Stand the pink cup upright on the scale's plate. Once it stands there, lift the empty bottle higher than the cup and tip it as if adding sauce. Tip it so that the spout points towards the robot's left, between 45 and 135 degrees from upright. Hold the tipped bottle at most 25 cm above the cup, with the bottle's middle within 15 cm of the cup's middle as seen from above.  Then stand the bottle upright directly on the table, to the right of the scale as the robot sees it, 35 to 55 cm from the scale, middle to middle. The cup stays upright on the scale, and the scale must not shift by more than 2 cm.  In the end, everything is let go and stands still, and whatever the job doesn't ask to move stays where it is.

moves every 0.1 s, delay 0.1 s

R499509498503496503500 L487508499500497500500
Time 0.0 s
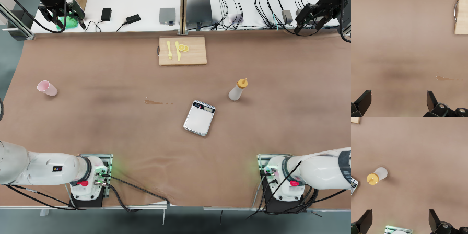C570 R629624384500600490597503522085e641567274 L393629397505600493600495502084e381570284

R498518497505492506500 L474515497500495501500
R497520495506491507500 L471517497501494501500
R497522490507490510500 L464520496501493501500
R496521486508489512500 L461520494502492501500
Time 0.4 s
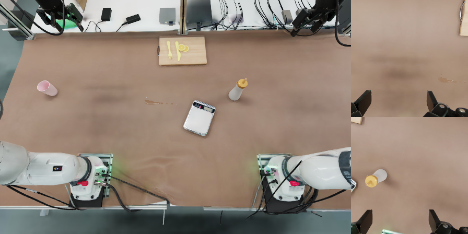C570 R628629386498600493596504528085e641567273 L388633397505600493600495506084e380570284

R496522484510487513500 L459520492502492502500
R495523483510487514500 L457521489502492502500
R495524482511487514500 L456520487502492502500
R494524483510487514500 L456519487503492502500
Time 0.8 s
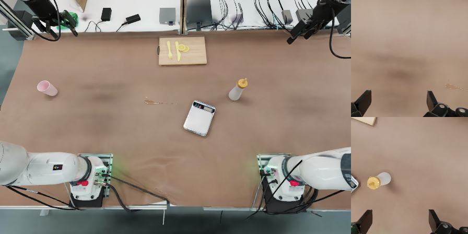C570 R628637385489599499591511540085e643566266 L376641397505600493599496515084e378570283

R494524484511487514500 L456519486503492503500
R493524485511486514500 L456519486503492503500
R493524486511487514500 L457519486502492503500
R493523485511487513500 L457519487502492503500
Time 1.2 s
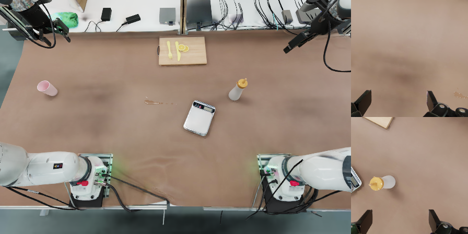C570 R627646382477597505583517553085e646565260 L363648396505600494597497523084e376569282

R492522486511487513500 L456519488502492503500
R490521486511487513500 L457519488502492503500
R489521487511486514500 L457520489502492503500
R489521488511486514500 L457521490502492503500
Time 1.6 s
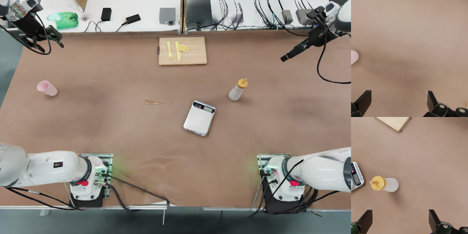C570 R627655380466594509574520565085e648565256 L351655394504600495595498532084e374569282

R490520488511487514500 L457521491502492503500
R490520489511487513500 L456522493502491503500
R489520490512487513500 L455524494502491503500
R488519490512487513500 L455525496501491503500
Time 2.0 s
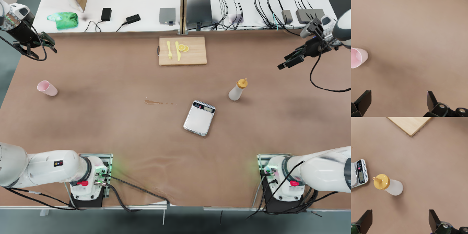C570 R625664377454588511561522576085e650566256 L338662391503600498592498540084e372569282

R488520491512488513500 L455526496501491502500
R488521493511488513500 L455526497501491502500
R489522494511488512500 L456526498501491502500
R490524497511488512500 L457527498501492502500
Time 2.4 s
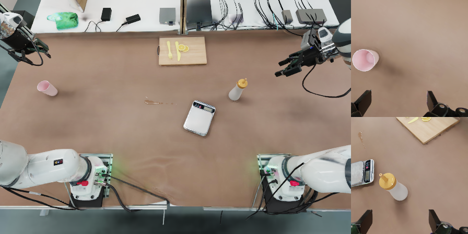C570 R623670374442581512548521585085e652566257 L325669389502600498588499548084e370570284

R490526499511488511500 L459527499501492502500
R490527499510488511500 L460528499501492502500
R489528499509487511500 L460529499501494501500
R487527498509487511500 L461530500501495500500
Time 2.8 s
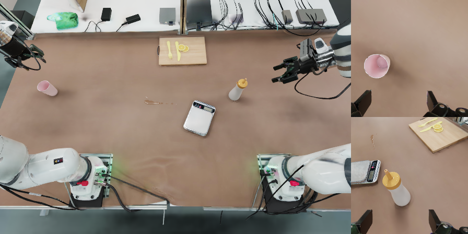C570 R621678372432573513535516592085e652566262 L313677388499600499584501555084e366573288

R487526499509487511500 L461530500501497500500
R486525500509487511500 L462531502
R485524501509487512500 L463532504
R485521504509487511500 L466531505
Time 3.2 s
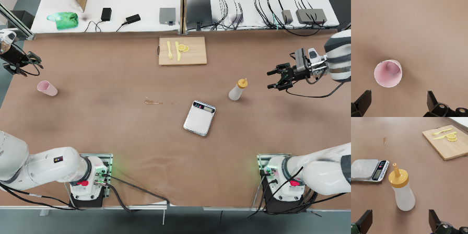C570 R617687369424564509521512597085e649567272 L302687385499600498581502558084e363576293

R489516507507491508500 L474523507
R489512509506492507500 L479521508
R489507510506493506500 L483518508
R488504510506494507500 L486516508
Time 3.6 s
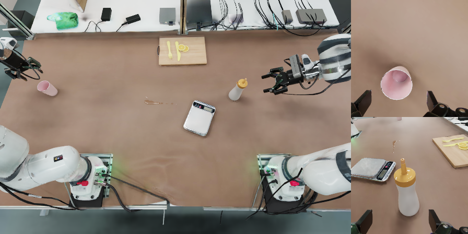C570 R614693368418558504510507599085e644569282 L295696385499600498581503558084e359579298

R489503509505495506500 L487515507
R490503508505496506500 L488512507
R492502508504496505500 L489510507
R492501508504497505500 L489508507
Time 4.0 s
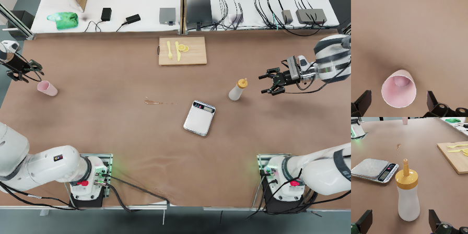C570 R612695368416554501504504600085e642570287 L293701385499600497581503558084e358581300

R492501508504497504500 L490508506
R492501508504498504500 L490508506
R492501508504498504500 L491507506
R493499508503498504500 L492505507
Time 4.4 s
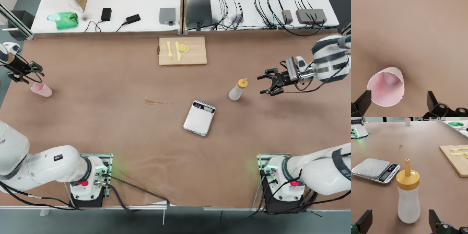C570 R611696368415553500501502600085e641571289 L291703385499600497581503558084e357582301

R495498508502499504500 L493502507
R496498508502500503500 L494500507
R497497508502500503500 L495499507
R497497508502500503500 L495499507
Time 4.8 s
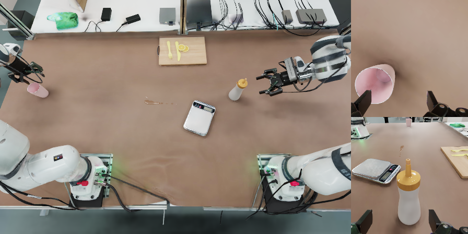C570 R610696368414552499500501600085e640572291 L291704385499600497581503558084e356583302

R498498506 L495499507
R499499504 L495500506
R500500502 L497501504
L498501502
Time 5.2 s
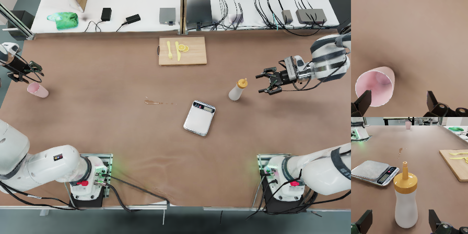C570 R609696370413550500500500600085e640573292 L290704386499600499582501558084e356583302

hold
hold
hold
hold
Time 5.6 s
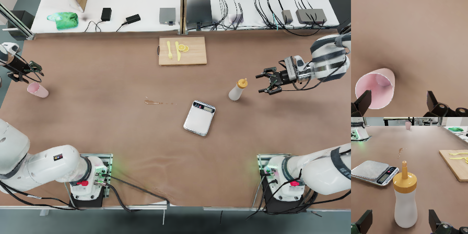C570 R609696370413550500500500600085e639573293 L289704386499600499582501557084e355584303

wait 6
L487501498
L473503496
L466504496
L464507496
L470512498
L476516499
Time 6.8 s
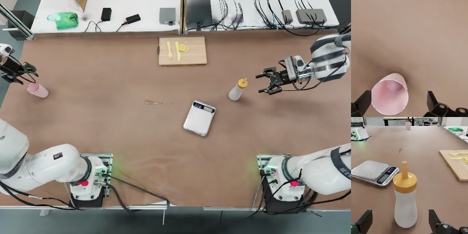C570 R609696370413550500500500600085e639573293 L280704385499600501582501558084e352586304

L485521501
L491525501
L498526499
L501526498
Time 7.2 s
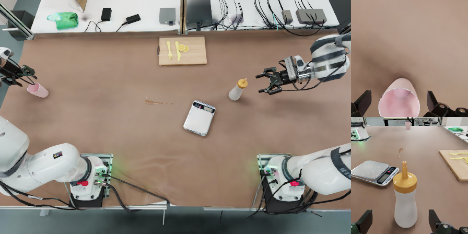C570 R609696370413550500500500600085e639573293 L276710384499600500582501558084e349589306

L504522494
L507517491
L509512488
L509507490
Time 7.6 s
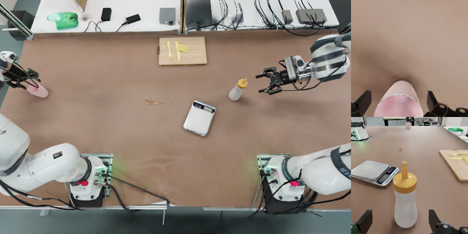C570 R609696370413550500500500600085e640573293 L276716383499600499582501558084e348592308

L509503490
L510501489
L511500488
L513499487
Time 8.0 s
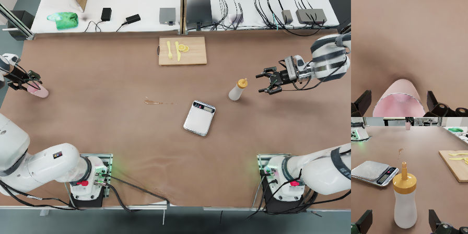C570 R609695370413550500500500600085e640573292 L277719381499600499582502558084e348591308

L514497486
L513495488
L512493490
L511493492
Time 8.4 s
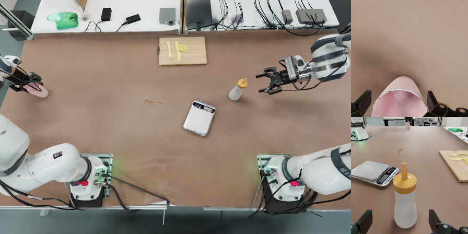C570 R609695370413550500500500600085e640573292 L278720379499600499582502558084e348591307

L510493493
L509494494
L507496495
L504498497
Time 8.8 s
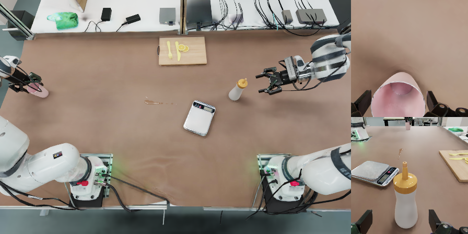C570 R609696370413549500500500600085e640573292 L280718378499600499582501558084e349589306

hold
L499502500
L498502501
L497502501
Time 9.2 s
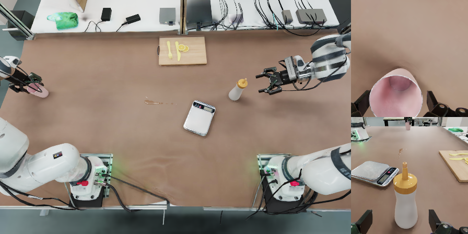C570 R609695370413549500500500600085e640573292 L281718377500600500582500557084e350588305

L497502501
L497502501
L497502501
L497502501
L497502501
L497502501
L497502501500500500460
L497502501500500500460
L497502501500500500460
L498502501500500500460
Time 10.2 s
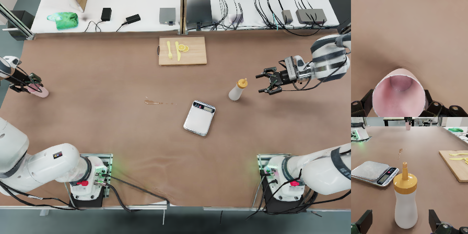C570 R609695370413549500500500600085e640573292 L281718377500600500582501558074e350588305

L498502502500500500460
L498502502500500500460
L498502501
L499502501
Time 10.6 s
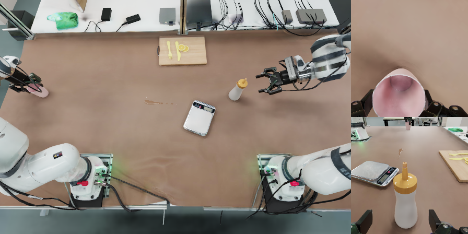C570 R609696370413550500500500600085e640573292 L280718377499600500582501558074e350588305

L500502500
L500502500
L501502499
L501502499
L504487499
L508473498
L510465497
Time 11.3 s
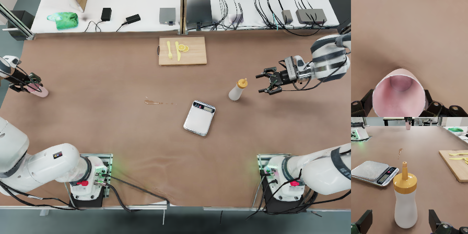C570 R609696370413550500500500600085e640573292 L280717378499600500582501557074e350588305

L522456494
L534451491
L543448486
L539457483
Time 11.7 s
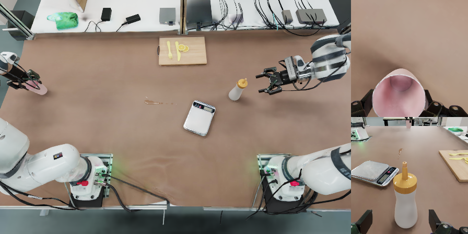C570 R609696370413550500500500600085e640573292 L283711380500600500583500556074e353585303

L544467478
L549476475
L554482473
L547484477
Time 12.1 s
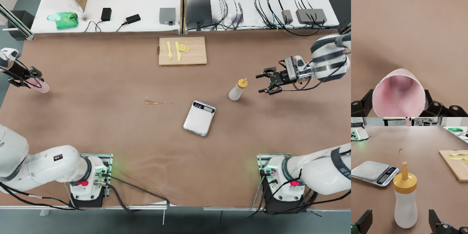C570 R609696370413550500500500600085e640573292 L294705378501600500583499556074e358579298

L547484478
L548484478
L552484478
L545484480
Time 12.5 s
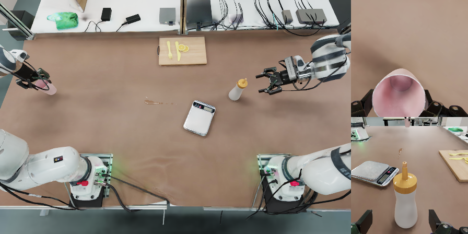C570 R609696370413550500500500600085e640573292 L305705375501600499582500557074e362576293

L548483480
L549484480
L553484479
L545485481
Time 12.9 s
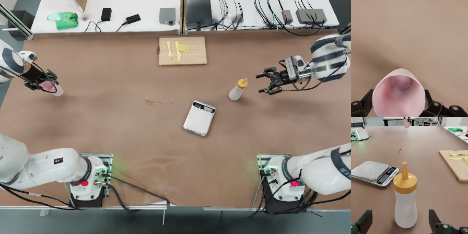C570 R609696370413550500500500600085e640573292 L317705372501600498582500557074e366573288

L547485480
L547485480502499502490
L552485479502499503490
L543485481502499503490
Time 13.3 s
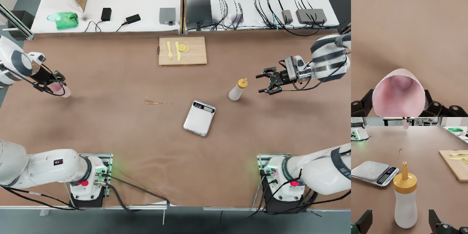C570 R609696370413550500500500600085e640573292 L330705370502600498582500557074e369570283

L545485480502499503490
L545485479502499502490
L549486478502499502490
L541486480502499503490
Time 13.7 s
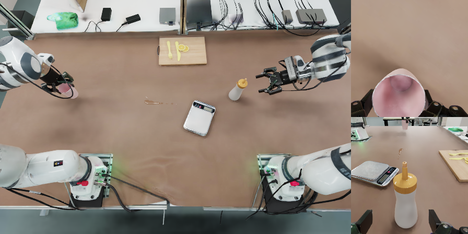C570 R609696370413550500500500600085e640573292 L342704368502600498582500557073e372568278

L543486480502499503490
L544486480502499503490
L548486479503499503490
L539487481503499503490
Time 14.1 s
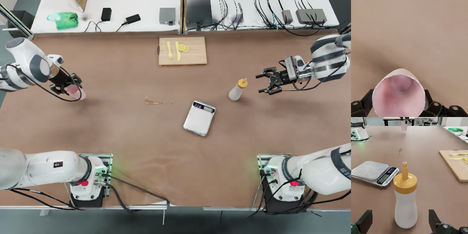C570 R609696370413550500500500600085e640573292 L355704365502600497582500557073e375567274

L540487480503499503490
L541487479503499503490
L545487478503499503490
L538487480503499503490
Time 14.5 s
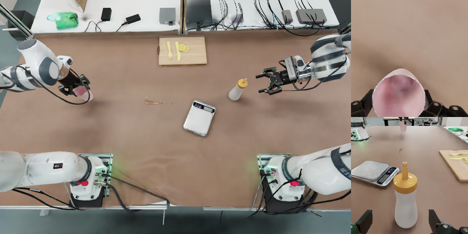C570 R609696370413550500500500600085e640573292 L367704363502600497582500557073e377566271

L539487480503499503490
L540488480503498502490
L545488479503498502490
L538489481503498502490
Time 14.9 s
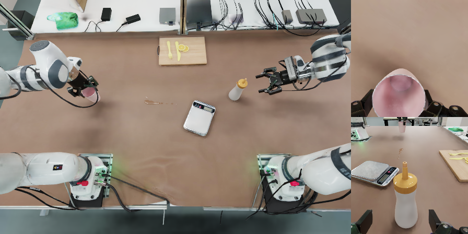C570 R609696370413550500500500600085e640573292 L378704361501600497583501556073e379566268

L539489480503498501490
L540489480503498501490
L544489479503498501490
L536489481504498501490
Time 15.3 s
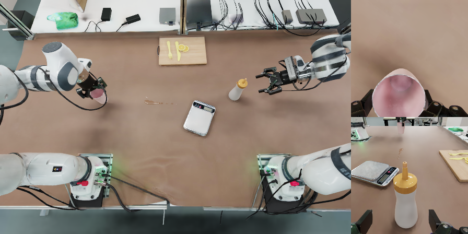C570 R609696370413550500500500600085e640573292 L391704358501600496583501556073e381566266

L537489480504497502490
L537489480504497502490
L541489479503497502490
L533489481503498501490
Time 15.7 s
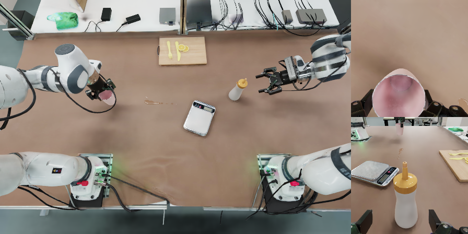C570 R609696370413550500500500600085e640573292 L403703356500600497583501556073e383566265

L534489481503498501490
L535489482503497501490
L540489482504497502490
L533489485504498502490
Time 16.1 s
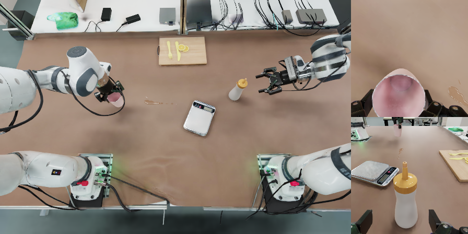C570 R609696370413550500500500600085e640573292 L415704352501600496583501556073e385566264

L535489486503498501490
L536489487503498501490
L541490487503497501490
L534491488502497501490
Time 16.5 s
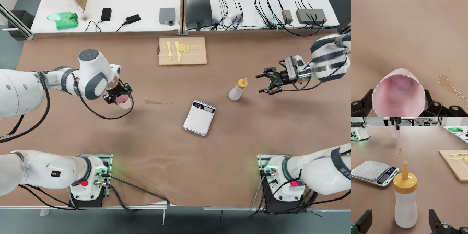C570 R609696370413550500500500600085e640573292 L427703349500600498583501556073e387566263

L536493488502498501490
Re505499499 L538495488
Re505499499 L543496488
L536498490
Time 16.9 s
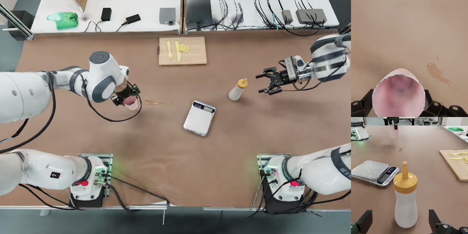C570 R609696370413550500500500600085e640573292 L438701346501600499583500556073e389566263

L538499490
R502499500 L539499491
L543499490500498502490
L535498492501498502490
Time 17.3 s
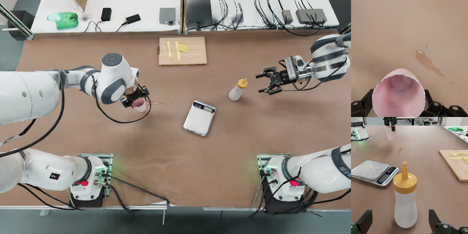C570 R609696370413550500500500600085e641573292 L450701344502600499583499556073e391566265

L535498492501498503490
L535498492501499503490
L540497491501499504490
L532497492501499504490
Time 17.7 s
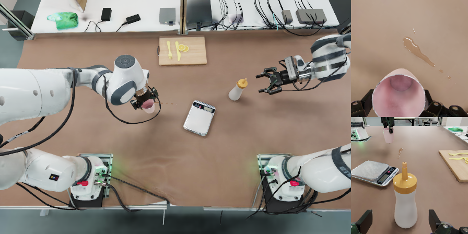C570 R609695370413550500500500600085e641573292 L463701341502600498582499557073e394567270

L534497492501499503490
L536497492502499503490
L540497492502499503490
L532497492502499504490
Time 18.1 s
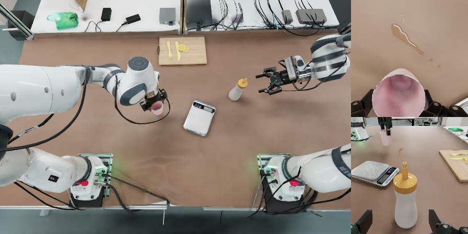C570 R609696370413550500500500600085e641573292 L474702339502600498582499557073e397569274

L535497492501499503490
L536496492501499503490
L541496492502499503490
L534495493502499503490
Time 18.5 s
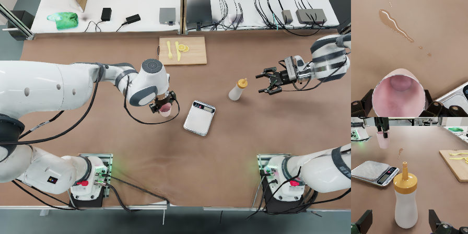C570 R609696370413550500500500600085e641573292 L486702336502600498582499557073e401571279

L536495492502499503490
L538495493502499503490
L542494492502499503490
L535494494502499503490
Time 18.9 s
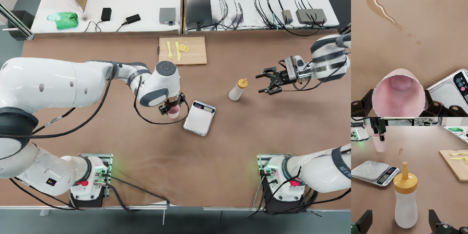C570 R609696370413550500500500600085e641573292 L497702334502600498582500557073e406574284

R491505502 L537494494502499503490
R481510503 L539494494503499503490
R472515505 L543493494503499502490
R472515506 L536493495503499502490
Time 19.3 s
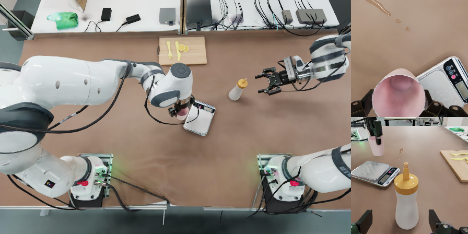C570 R607696369413550499499500600085e641573292 L509703331501600497582501557073e411579288

R471518508 L537494496503499502490
R472520508 L537495497503499502490
R473522509 L539495498503498502490
R476522509 L535494498503498502490
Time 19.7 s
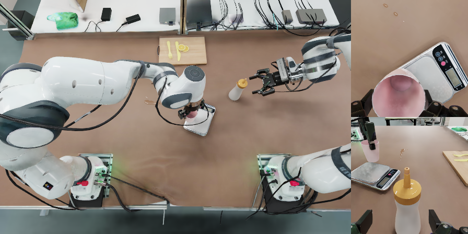C570 R600698369413550498498501600085e639573293 L521704328501600496582501557073e418584292

R479521509 L528500500504499502490
R482520509 L521503502504499502490
R484518509 L514504503504498502490
R486516509 L511502503504498502490
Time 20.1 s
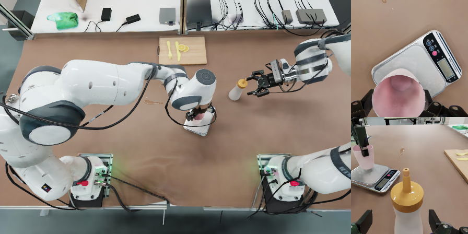C570 R595701369413550498499502600085e636574294 L529707326501600496583501556073e424589294

R488515509503501500500 L508497504504498502490
R488515510503501500500 L505494504504499501490
R488515510503501500500 L503496504504499501490
R487516509503501500500 L502498504504499501490
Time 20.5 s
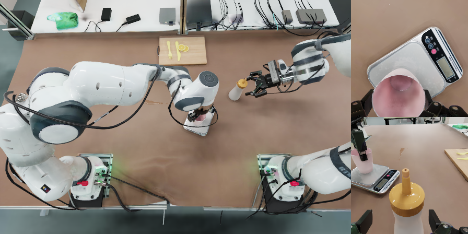C570 R593702369413550498499502600085e635574295 L531709326500600496582502557074e426591295

R486517509503501500500 L503500504504499501490
R485517509503501500500 L503502504504499501490
R488516509503501500500 L503502504504499501490
R491514509503501500500e495508513 L503502504504499501490
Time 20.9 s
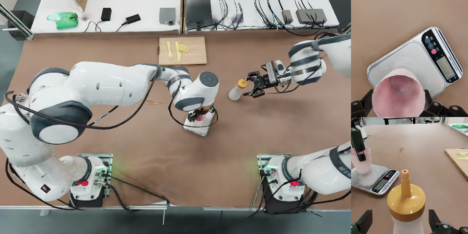C570 R591703369413550498499502600085e635575296 L531709326500600496582502557074e426591295

R493513509503501500500e496507512 L503502504504499501490
R494511510503501501500 L503502504504499501490
R496509510503501501500 L503502504504499501490
R498509510503501501500 L502502504504498500490
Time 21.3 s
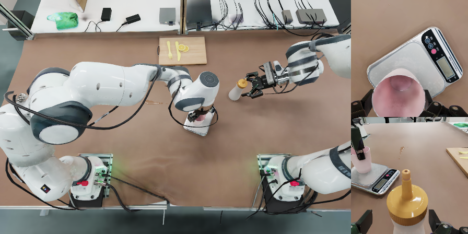C570 R589705369414551498499502600085e634575296 L531709326500600496582502557074e426592295

R498509509 L502502504504498500490
R498508507 L502502504504499500490
R498505506 L502502504504499500490
R499502504 L502502504504499500490
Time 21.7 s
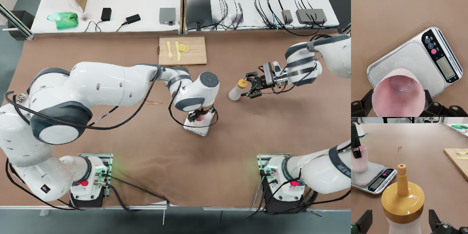C570 R589707370413550500500500600085e634576298 L531709326500600496582502557074e426592295

R499499502 L502502504504499500490
R500497500 L502502504504499500490
R500497499 L502502504504499500490
R500497498 L502502504504499500490
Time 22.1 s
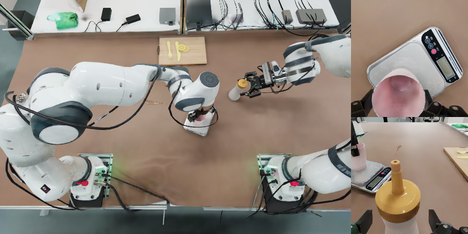C570 R589708371414550500500500600085e633577299 L531709326500600496582502557074e426592295

R500497498 L502502504504499500490
R500497498 L502502504504499500490
R500497498 L502502504504499500490
R500497498 L502502504504499500490
R500497498 L502502504504499500490
R500497498 L502502504504499500490
R500497498500500501460 L502502504504499500514
R500497498500500501460 L502502504504499500510
R500497498500500501460 L502502504504499500510
R500498498500500501460 L503501504504499500507
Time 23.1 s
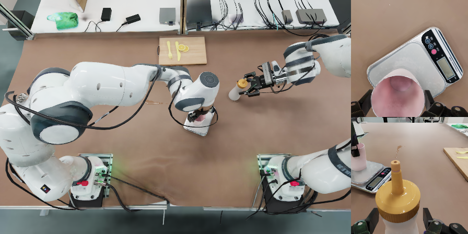C570 R589707371413550500500500600062e633577299 L531710326499600497582502557080e426592295

R500498498500500500460 L503496502503499500500
R500498499500500500460 L503491501
R500498499500500500460 L502489501
R500499498500500500460 L500490500
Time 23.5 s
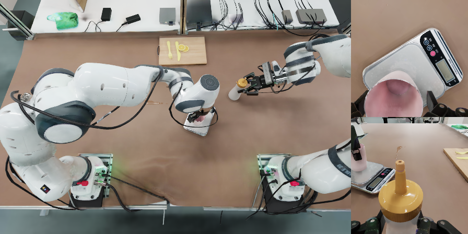C570 R589707371413550500500500600046e633577299 L532712327500600499582501557084e427593296

L497493499
L495495498
L494496498
L494496498
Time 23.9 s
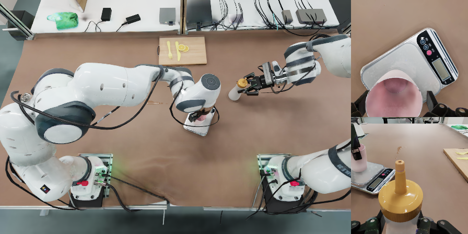C570 R588707371413550500500500600046e633577299 L533711327500600500582500557084e427593295

L495497499
L496498499
L496488499
L497478499
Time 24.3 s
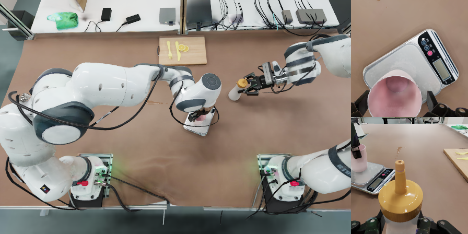C570 R588707371413550500500500600046e634577299 L532709327499600500582501557084e427592295

R498481499 L496463499
R497462497500500498490 L496452499
R494450493500500490490 L491447500
R493446487499500481490 L486446501
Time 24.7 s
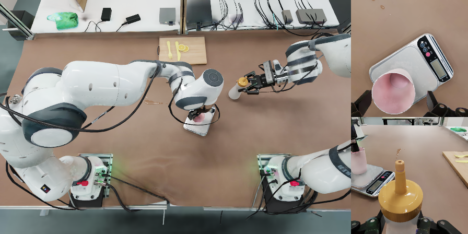C570 R588703371413550500500499600046e635575295 L531700328498600502582500557084e424588292

R489450483499501474490 L477452503497500499500
R485456480499501472490 L468460504496501499500
R482465477500501472490 L460471504496502498500
R483474478501501473490 L455478504496502498500
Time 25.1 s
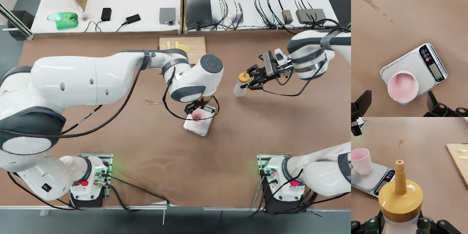C570 R585688368427568499499500600046e640567276 L525684330498600502581500559084e417581288

R488485484501501479490 L463487501497502498500
R488491486501502479490 L462488501498502498500
R488494486501502477490 L462488501498503498500
R489496490501502481490 L471490500498503497500
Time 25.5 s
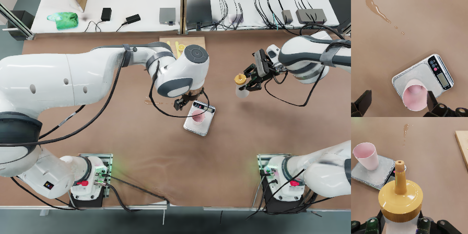C570 R581682361444583499498501600046e644565263 L513679332497600501580502560084e409575283

R483494488501502480490 L468488503498502497500
R483494486502501479490 L465486504498502496500
R487495490502502482490 L472489503498502496500
R484495490502502481490 L468487505498502496500
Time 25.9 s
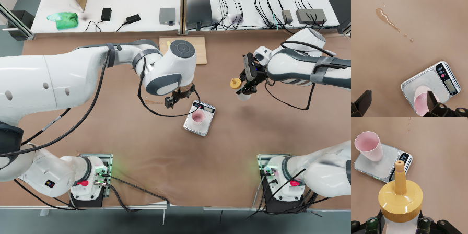C570 R577682355462592498498502600046e643565259 L503676334496600501580503559084e404571277

R484497490502502479490 L465485506499502496500
R487497494502502482490 L472487505499503496500
R483497492501501480490 L467485506499502497500
R482497491500501478490 L464483506499502497500
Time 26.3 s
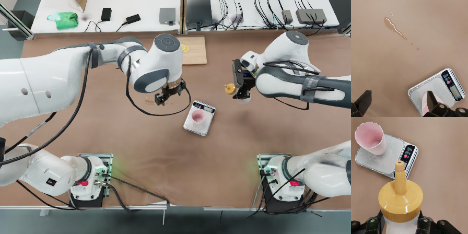C570 R573682349479598500499500600046e641565256 L493673336496600501580502559084e399569271

R484497495500501481490 L471486504498502496500
R479499495500501480490 L468484505498502496500
R477503495500501478490 L465483505498503496500
R479504499500501481490 L471485504498503496500
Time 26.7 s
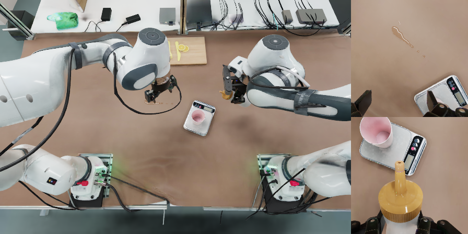C570 R570681342499600500499500600046e638565256 L483669338496600501580503559084e394567264

R473505497500501480490 L468483505499502496500
R471505495500501479490 L466482506499502496500
R474504498500501482490 L473485504499502496500
R469505495500501481490 L470484505499503496500
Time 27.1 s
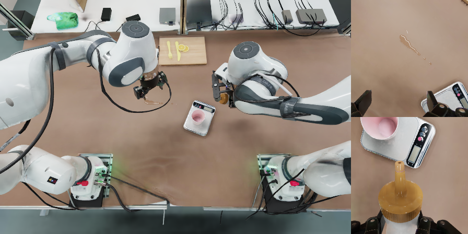C570 R567682337518598500499500600046e633566261 L472665340495600501580503560084e390566258

R468505493500501478490 L467483505499503495500
R471504496501501481490 L474485504498503495500
R467505494501501481490 L472484505498502495500
R469506495501501482490 L474484504499503495500
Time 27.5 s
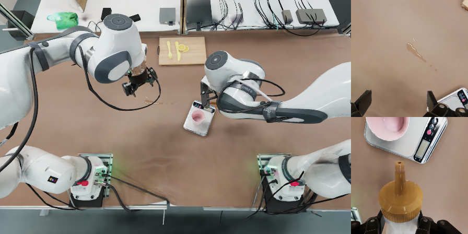C570 R563682332537593499499501600046e626568269 L462662342495600501580504560084e387565253

R471505496501501482490 L476485504499503495500
R474505500501501487490 L484488503499503495500
R475505501502501489490 L487489502499503495500
R477505503502501490490 L490490502499503495500
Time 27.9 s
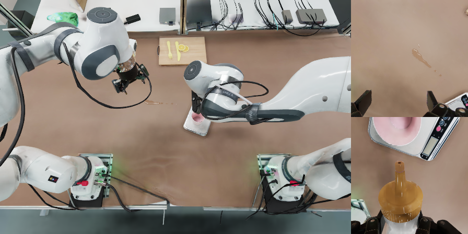C570 R559683328550586498499502600046e618571277 L453659343495600501580504560084e384566249

R479503502502500490490 L491491502499503495500
R479504501502500491490 L492491502499503495500
R479504502503500492490 L493491502499503495500
R480505502503500493490 L494491502499503495500
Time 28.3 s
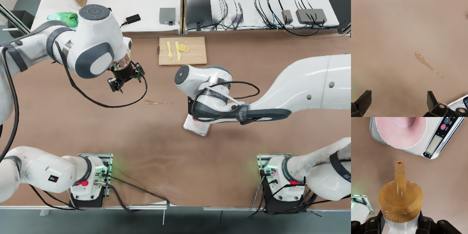C570 R557683327557582498500503600046e613574281 L449657344495600501580504560084e383566247

R481504503503500493490 L495492502499503495500
R481504502503500493490 L495492502499503495500
R482504503503500494490 L496493502499503495500
R483505504503500495490 L499493501499503495500
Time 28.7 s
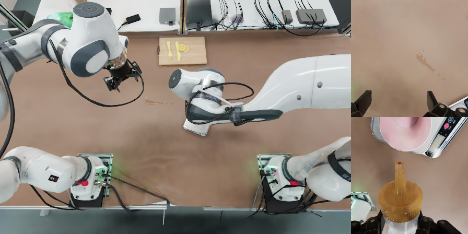C570 R555683325561579498499503600046e610576283 L447656345495600500580504560084e383566246

R485505506503501497490 L501494501499503495500
R486505507503501498490 L503495500499503495500
R487504507503500498490 L504495500499503495500
R488503507503500498490 L504495501499503495500
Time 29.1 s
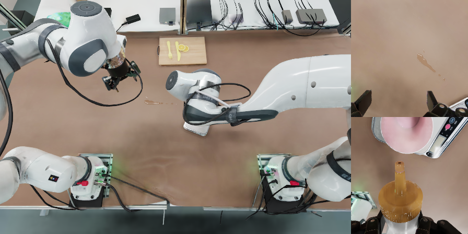C570 R554684325563578498500502600046e608577284 L446656345495600500580504560084e382566245

R488504505 L503496501500503495500
R490504503 L502497501500502497500
R493503502 L502498501
R497501501 L502500501
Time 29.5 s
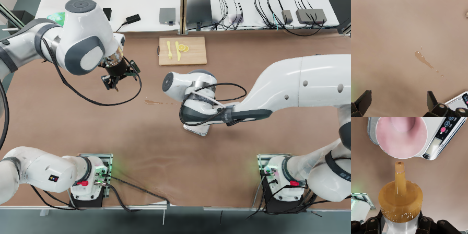C570 R552685326564577500500500600046e605579286 L446654344499600499582502558084e382566245

L502501501
R501497500 L502502501
R502497500 L502502501
R502498499 L502502501
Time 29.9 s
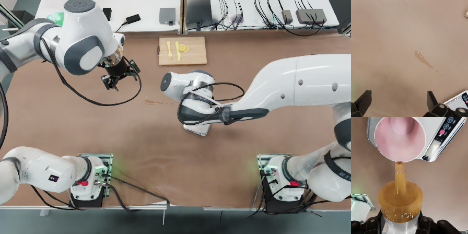C570 R551685327564577500500500600046e604580287 L446654344499600499582501558084e382566245

R502498499 L502501501
R502498499
R503498499
R503498500
R503498500
R512498502500500507490
R522499504500500514490
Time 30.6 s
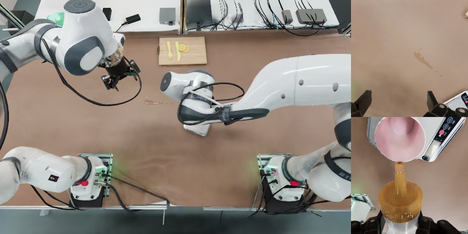C570 R551685327564577500500500600046e605579286 L446655345499600500582501557084e382566245

R534500507499500521490
R544500506498500527490
R550499505498500530490
R552499504499500531490
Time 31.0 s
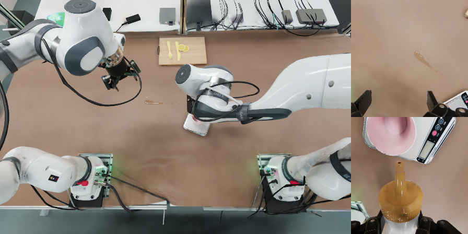C570 R557685330550587501500499600046e616573278 L447655345499600500582501557084e382566245

R551499502499500531490
R548500501500500531490
R544500502500500532490
R542499504500500532490
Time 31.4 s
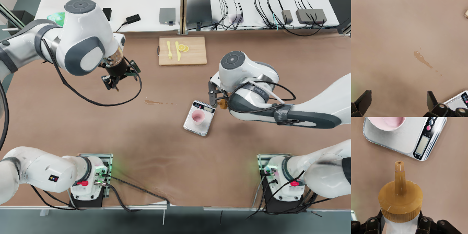C570 R571684333524597499500501600046e633566260 L447655345499600500582501557084e382566245

R541498506501500532490
R540498508501500532490
R539497508502501532490
R538496508502501533490
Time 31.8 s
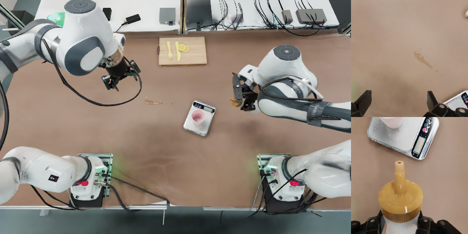C570 R584685335496600498499502600046e647566247 L447655345499600500582501557084e382566245

R537495509503501533490
R536494510503501532490
R535493510503502532490
R534492511503502532490
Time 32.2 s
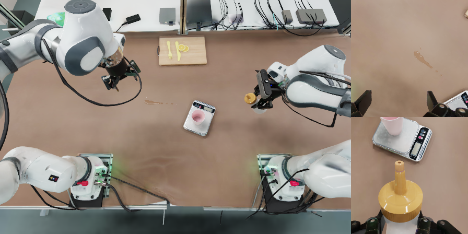C570 R597685337467594497498503600046e658569240 L447655345499600500582501557084e382566245

R534492513503503532490
R534492513503503532490
R534493512502502532490
R534495513502502532490
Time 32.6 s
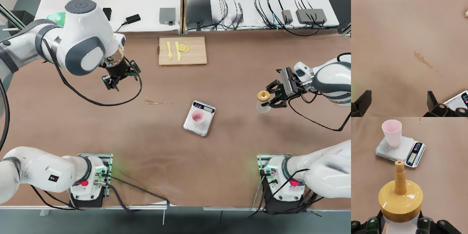C570 R608685340441581498498502600046e667572238 L447655345499600500582501557084e382566245

R535501517502502531490
R538509522501503530490
R537525525501502520490
R537539526500502510490e472483593
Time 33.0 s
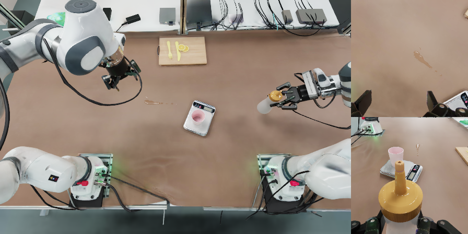C570 R617684339416555499499500600046e674573244 L447655345499600500582501558084e382566245

R533545525e457483596
R528541522500500497490
R523535520501500495490
R520528519502501495490
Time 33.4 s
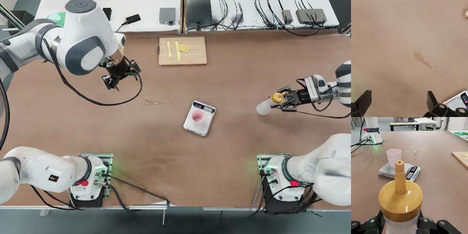C570 R623695342411546498499502600046e671571264 L447655345499600500582501558084e382566245

R516520518503502496490
R515516517504504498490
R514514516504504499490e533514498
R513510515504503500490e534514495
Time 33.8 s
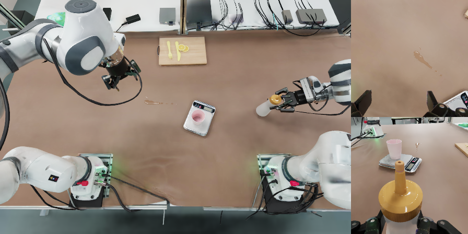C570 R626702342413550496497503600046e670572272 L447655345499600500582501558084e382566245

R510509516504503500490
R509509516503504501490
R509510516503504500490
R510511515502504500490
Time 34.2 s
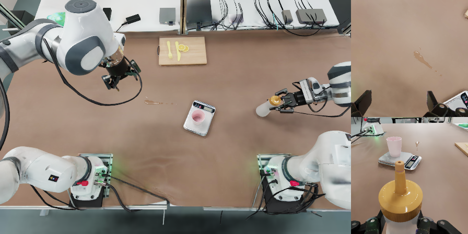C570 R626704343413549497497501600046e676574272 L447655345499600500582501558084e382566245

R510509515502503499490e524513498
R510507515502503499490
R509504516502504499490
R509503516501504499490
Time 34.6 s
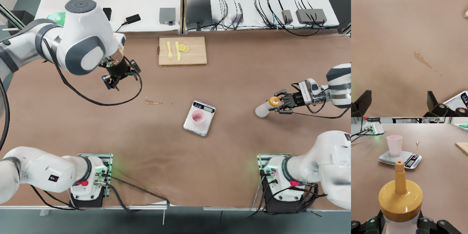C570 R626706343413549497497500600046e680576272 L447655345499600500582501558084e382566245

R510503515501504498490
R511503514501504498490
R509502513501503499490
R506500509
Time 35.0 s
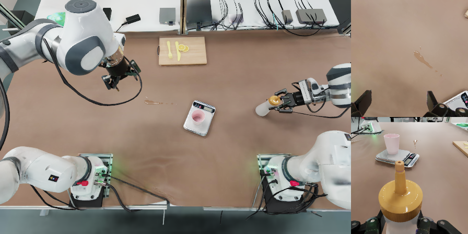C570 R628707345413550499499500600046e681577272 L447655345499600499582501558084e382566245

R503500505
hold
hold
hold
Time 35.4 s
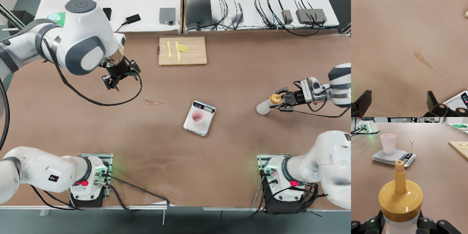C570 R629706347413549501501499600046e683578271 L447655345499600499582501558084e382566245

hold
hold
hold
hold
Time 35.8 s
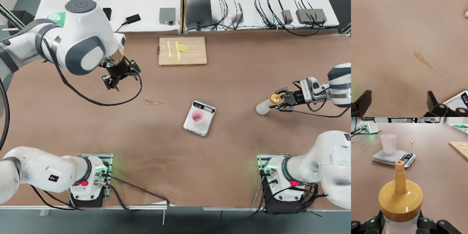C570 R628706347413549501500499600046e684578272 L447655345499600499582501558084e382566245

hold
R501500499500500499539
R501500499500500499539
R501500499499500499539
R501500499499500499532
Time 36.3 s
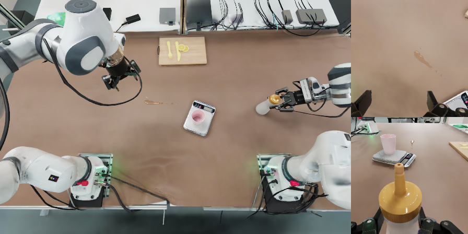C570 R628706347413549501500499600059e684578272 L447655345499600499582501558084e382566245

R501500499500500499520
R501500499500500499507
hold
hold
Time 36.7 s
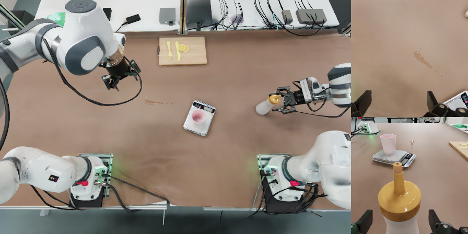C570 R629707347413549501500500600085e684578272 L447655345499600499582501558084e382566245

hold
hold
hold
hold
hold
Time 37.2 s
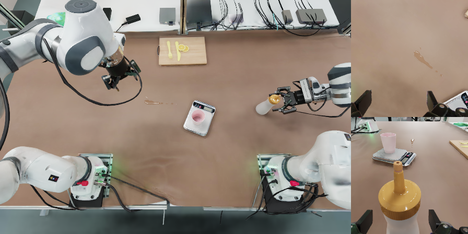C570 R629707347414550500500500600085e683578272 L447655345499600499582501558084e382566245

hold
hold
R513491499
R528482499
R544469499
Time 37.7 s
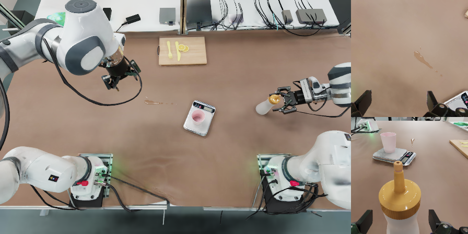C570 R630706347414550500500500600085e682577271 L447655345499600500582501558084e382566245

R555459499
R558452498e474485484
R555449497500497498500e472486487
R538463497500497498500
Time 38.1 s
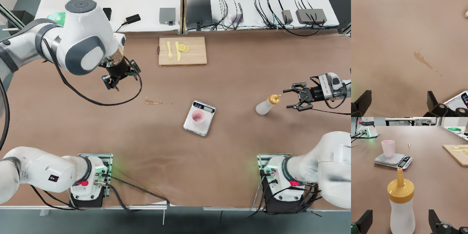C570 R644694347413548503503499600085e676573267 L447655345499600500582501558084e382566245

R522479497499498498500
R509492496498498499500
R502497496498497499500
R502497497
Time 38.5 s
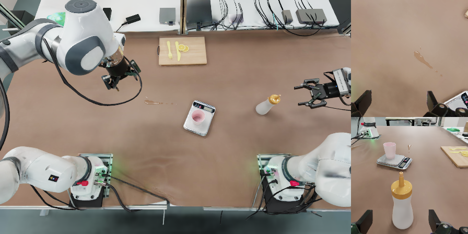C570 R651688347413550503502499600085e671571265 L447655345499600500582501558084e382566245

R502498497
R503497498
R503497500
R502497501
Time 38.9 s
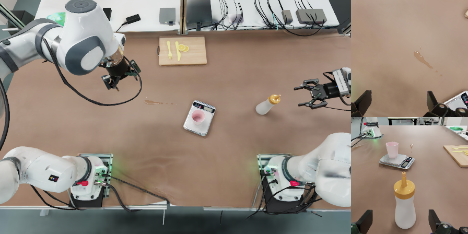C570 R651688346414550500500500600085e671571265 L447655345499600500582501558084e382566245

R501498501
hold
hold
hold
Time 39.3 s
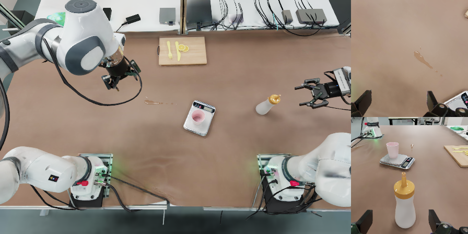C570 R652687346414550500500500600085e671571265 L447655345499600500582501558084e382566245

hold
hold
hold
hold
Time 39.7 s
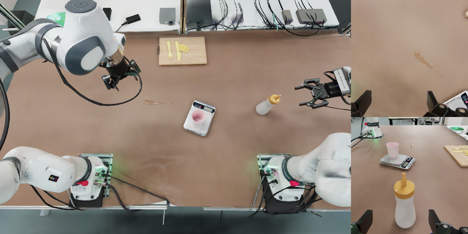C570 R652687346414550500500500600085e671571265 L447655345499600500582501558084e382566245

hold
hold
hold
hold
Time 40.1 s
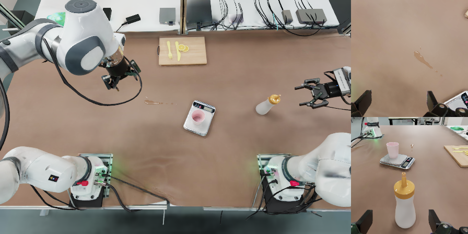C570 R652687346414550500500500600085e671571265 L447655345499600500582501558084e382566245

hold
hold
hold
hold
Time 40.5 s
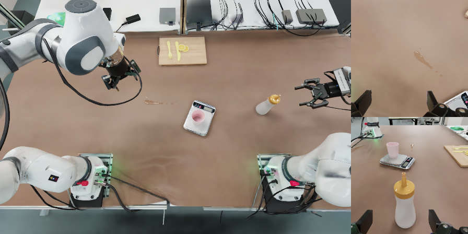C570 R652687346414550500500500600085e671571265 L447655345499600500582501558084e382566245

done
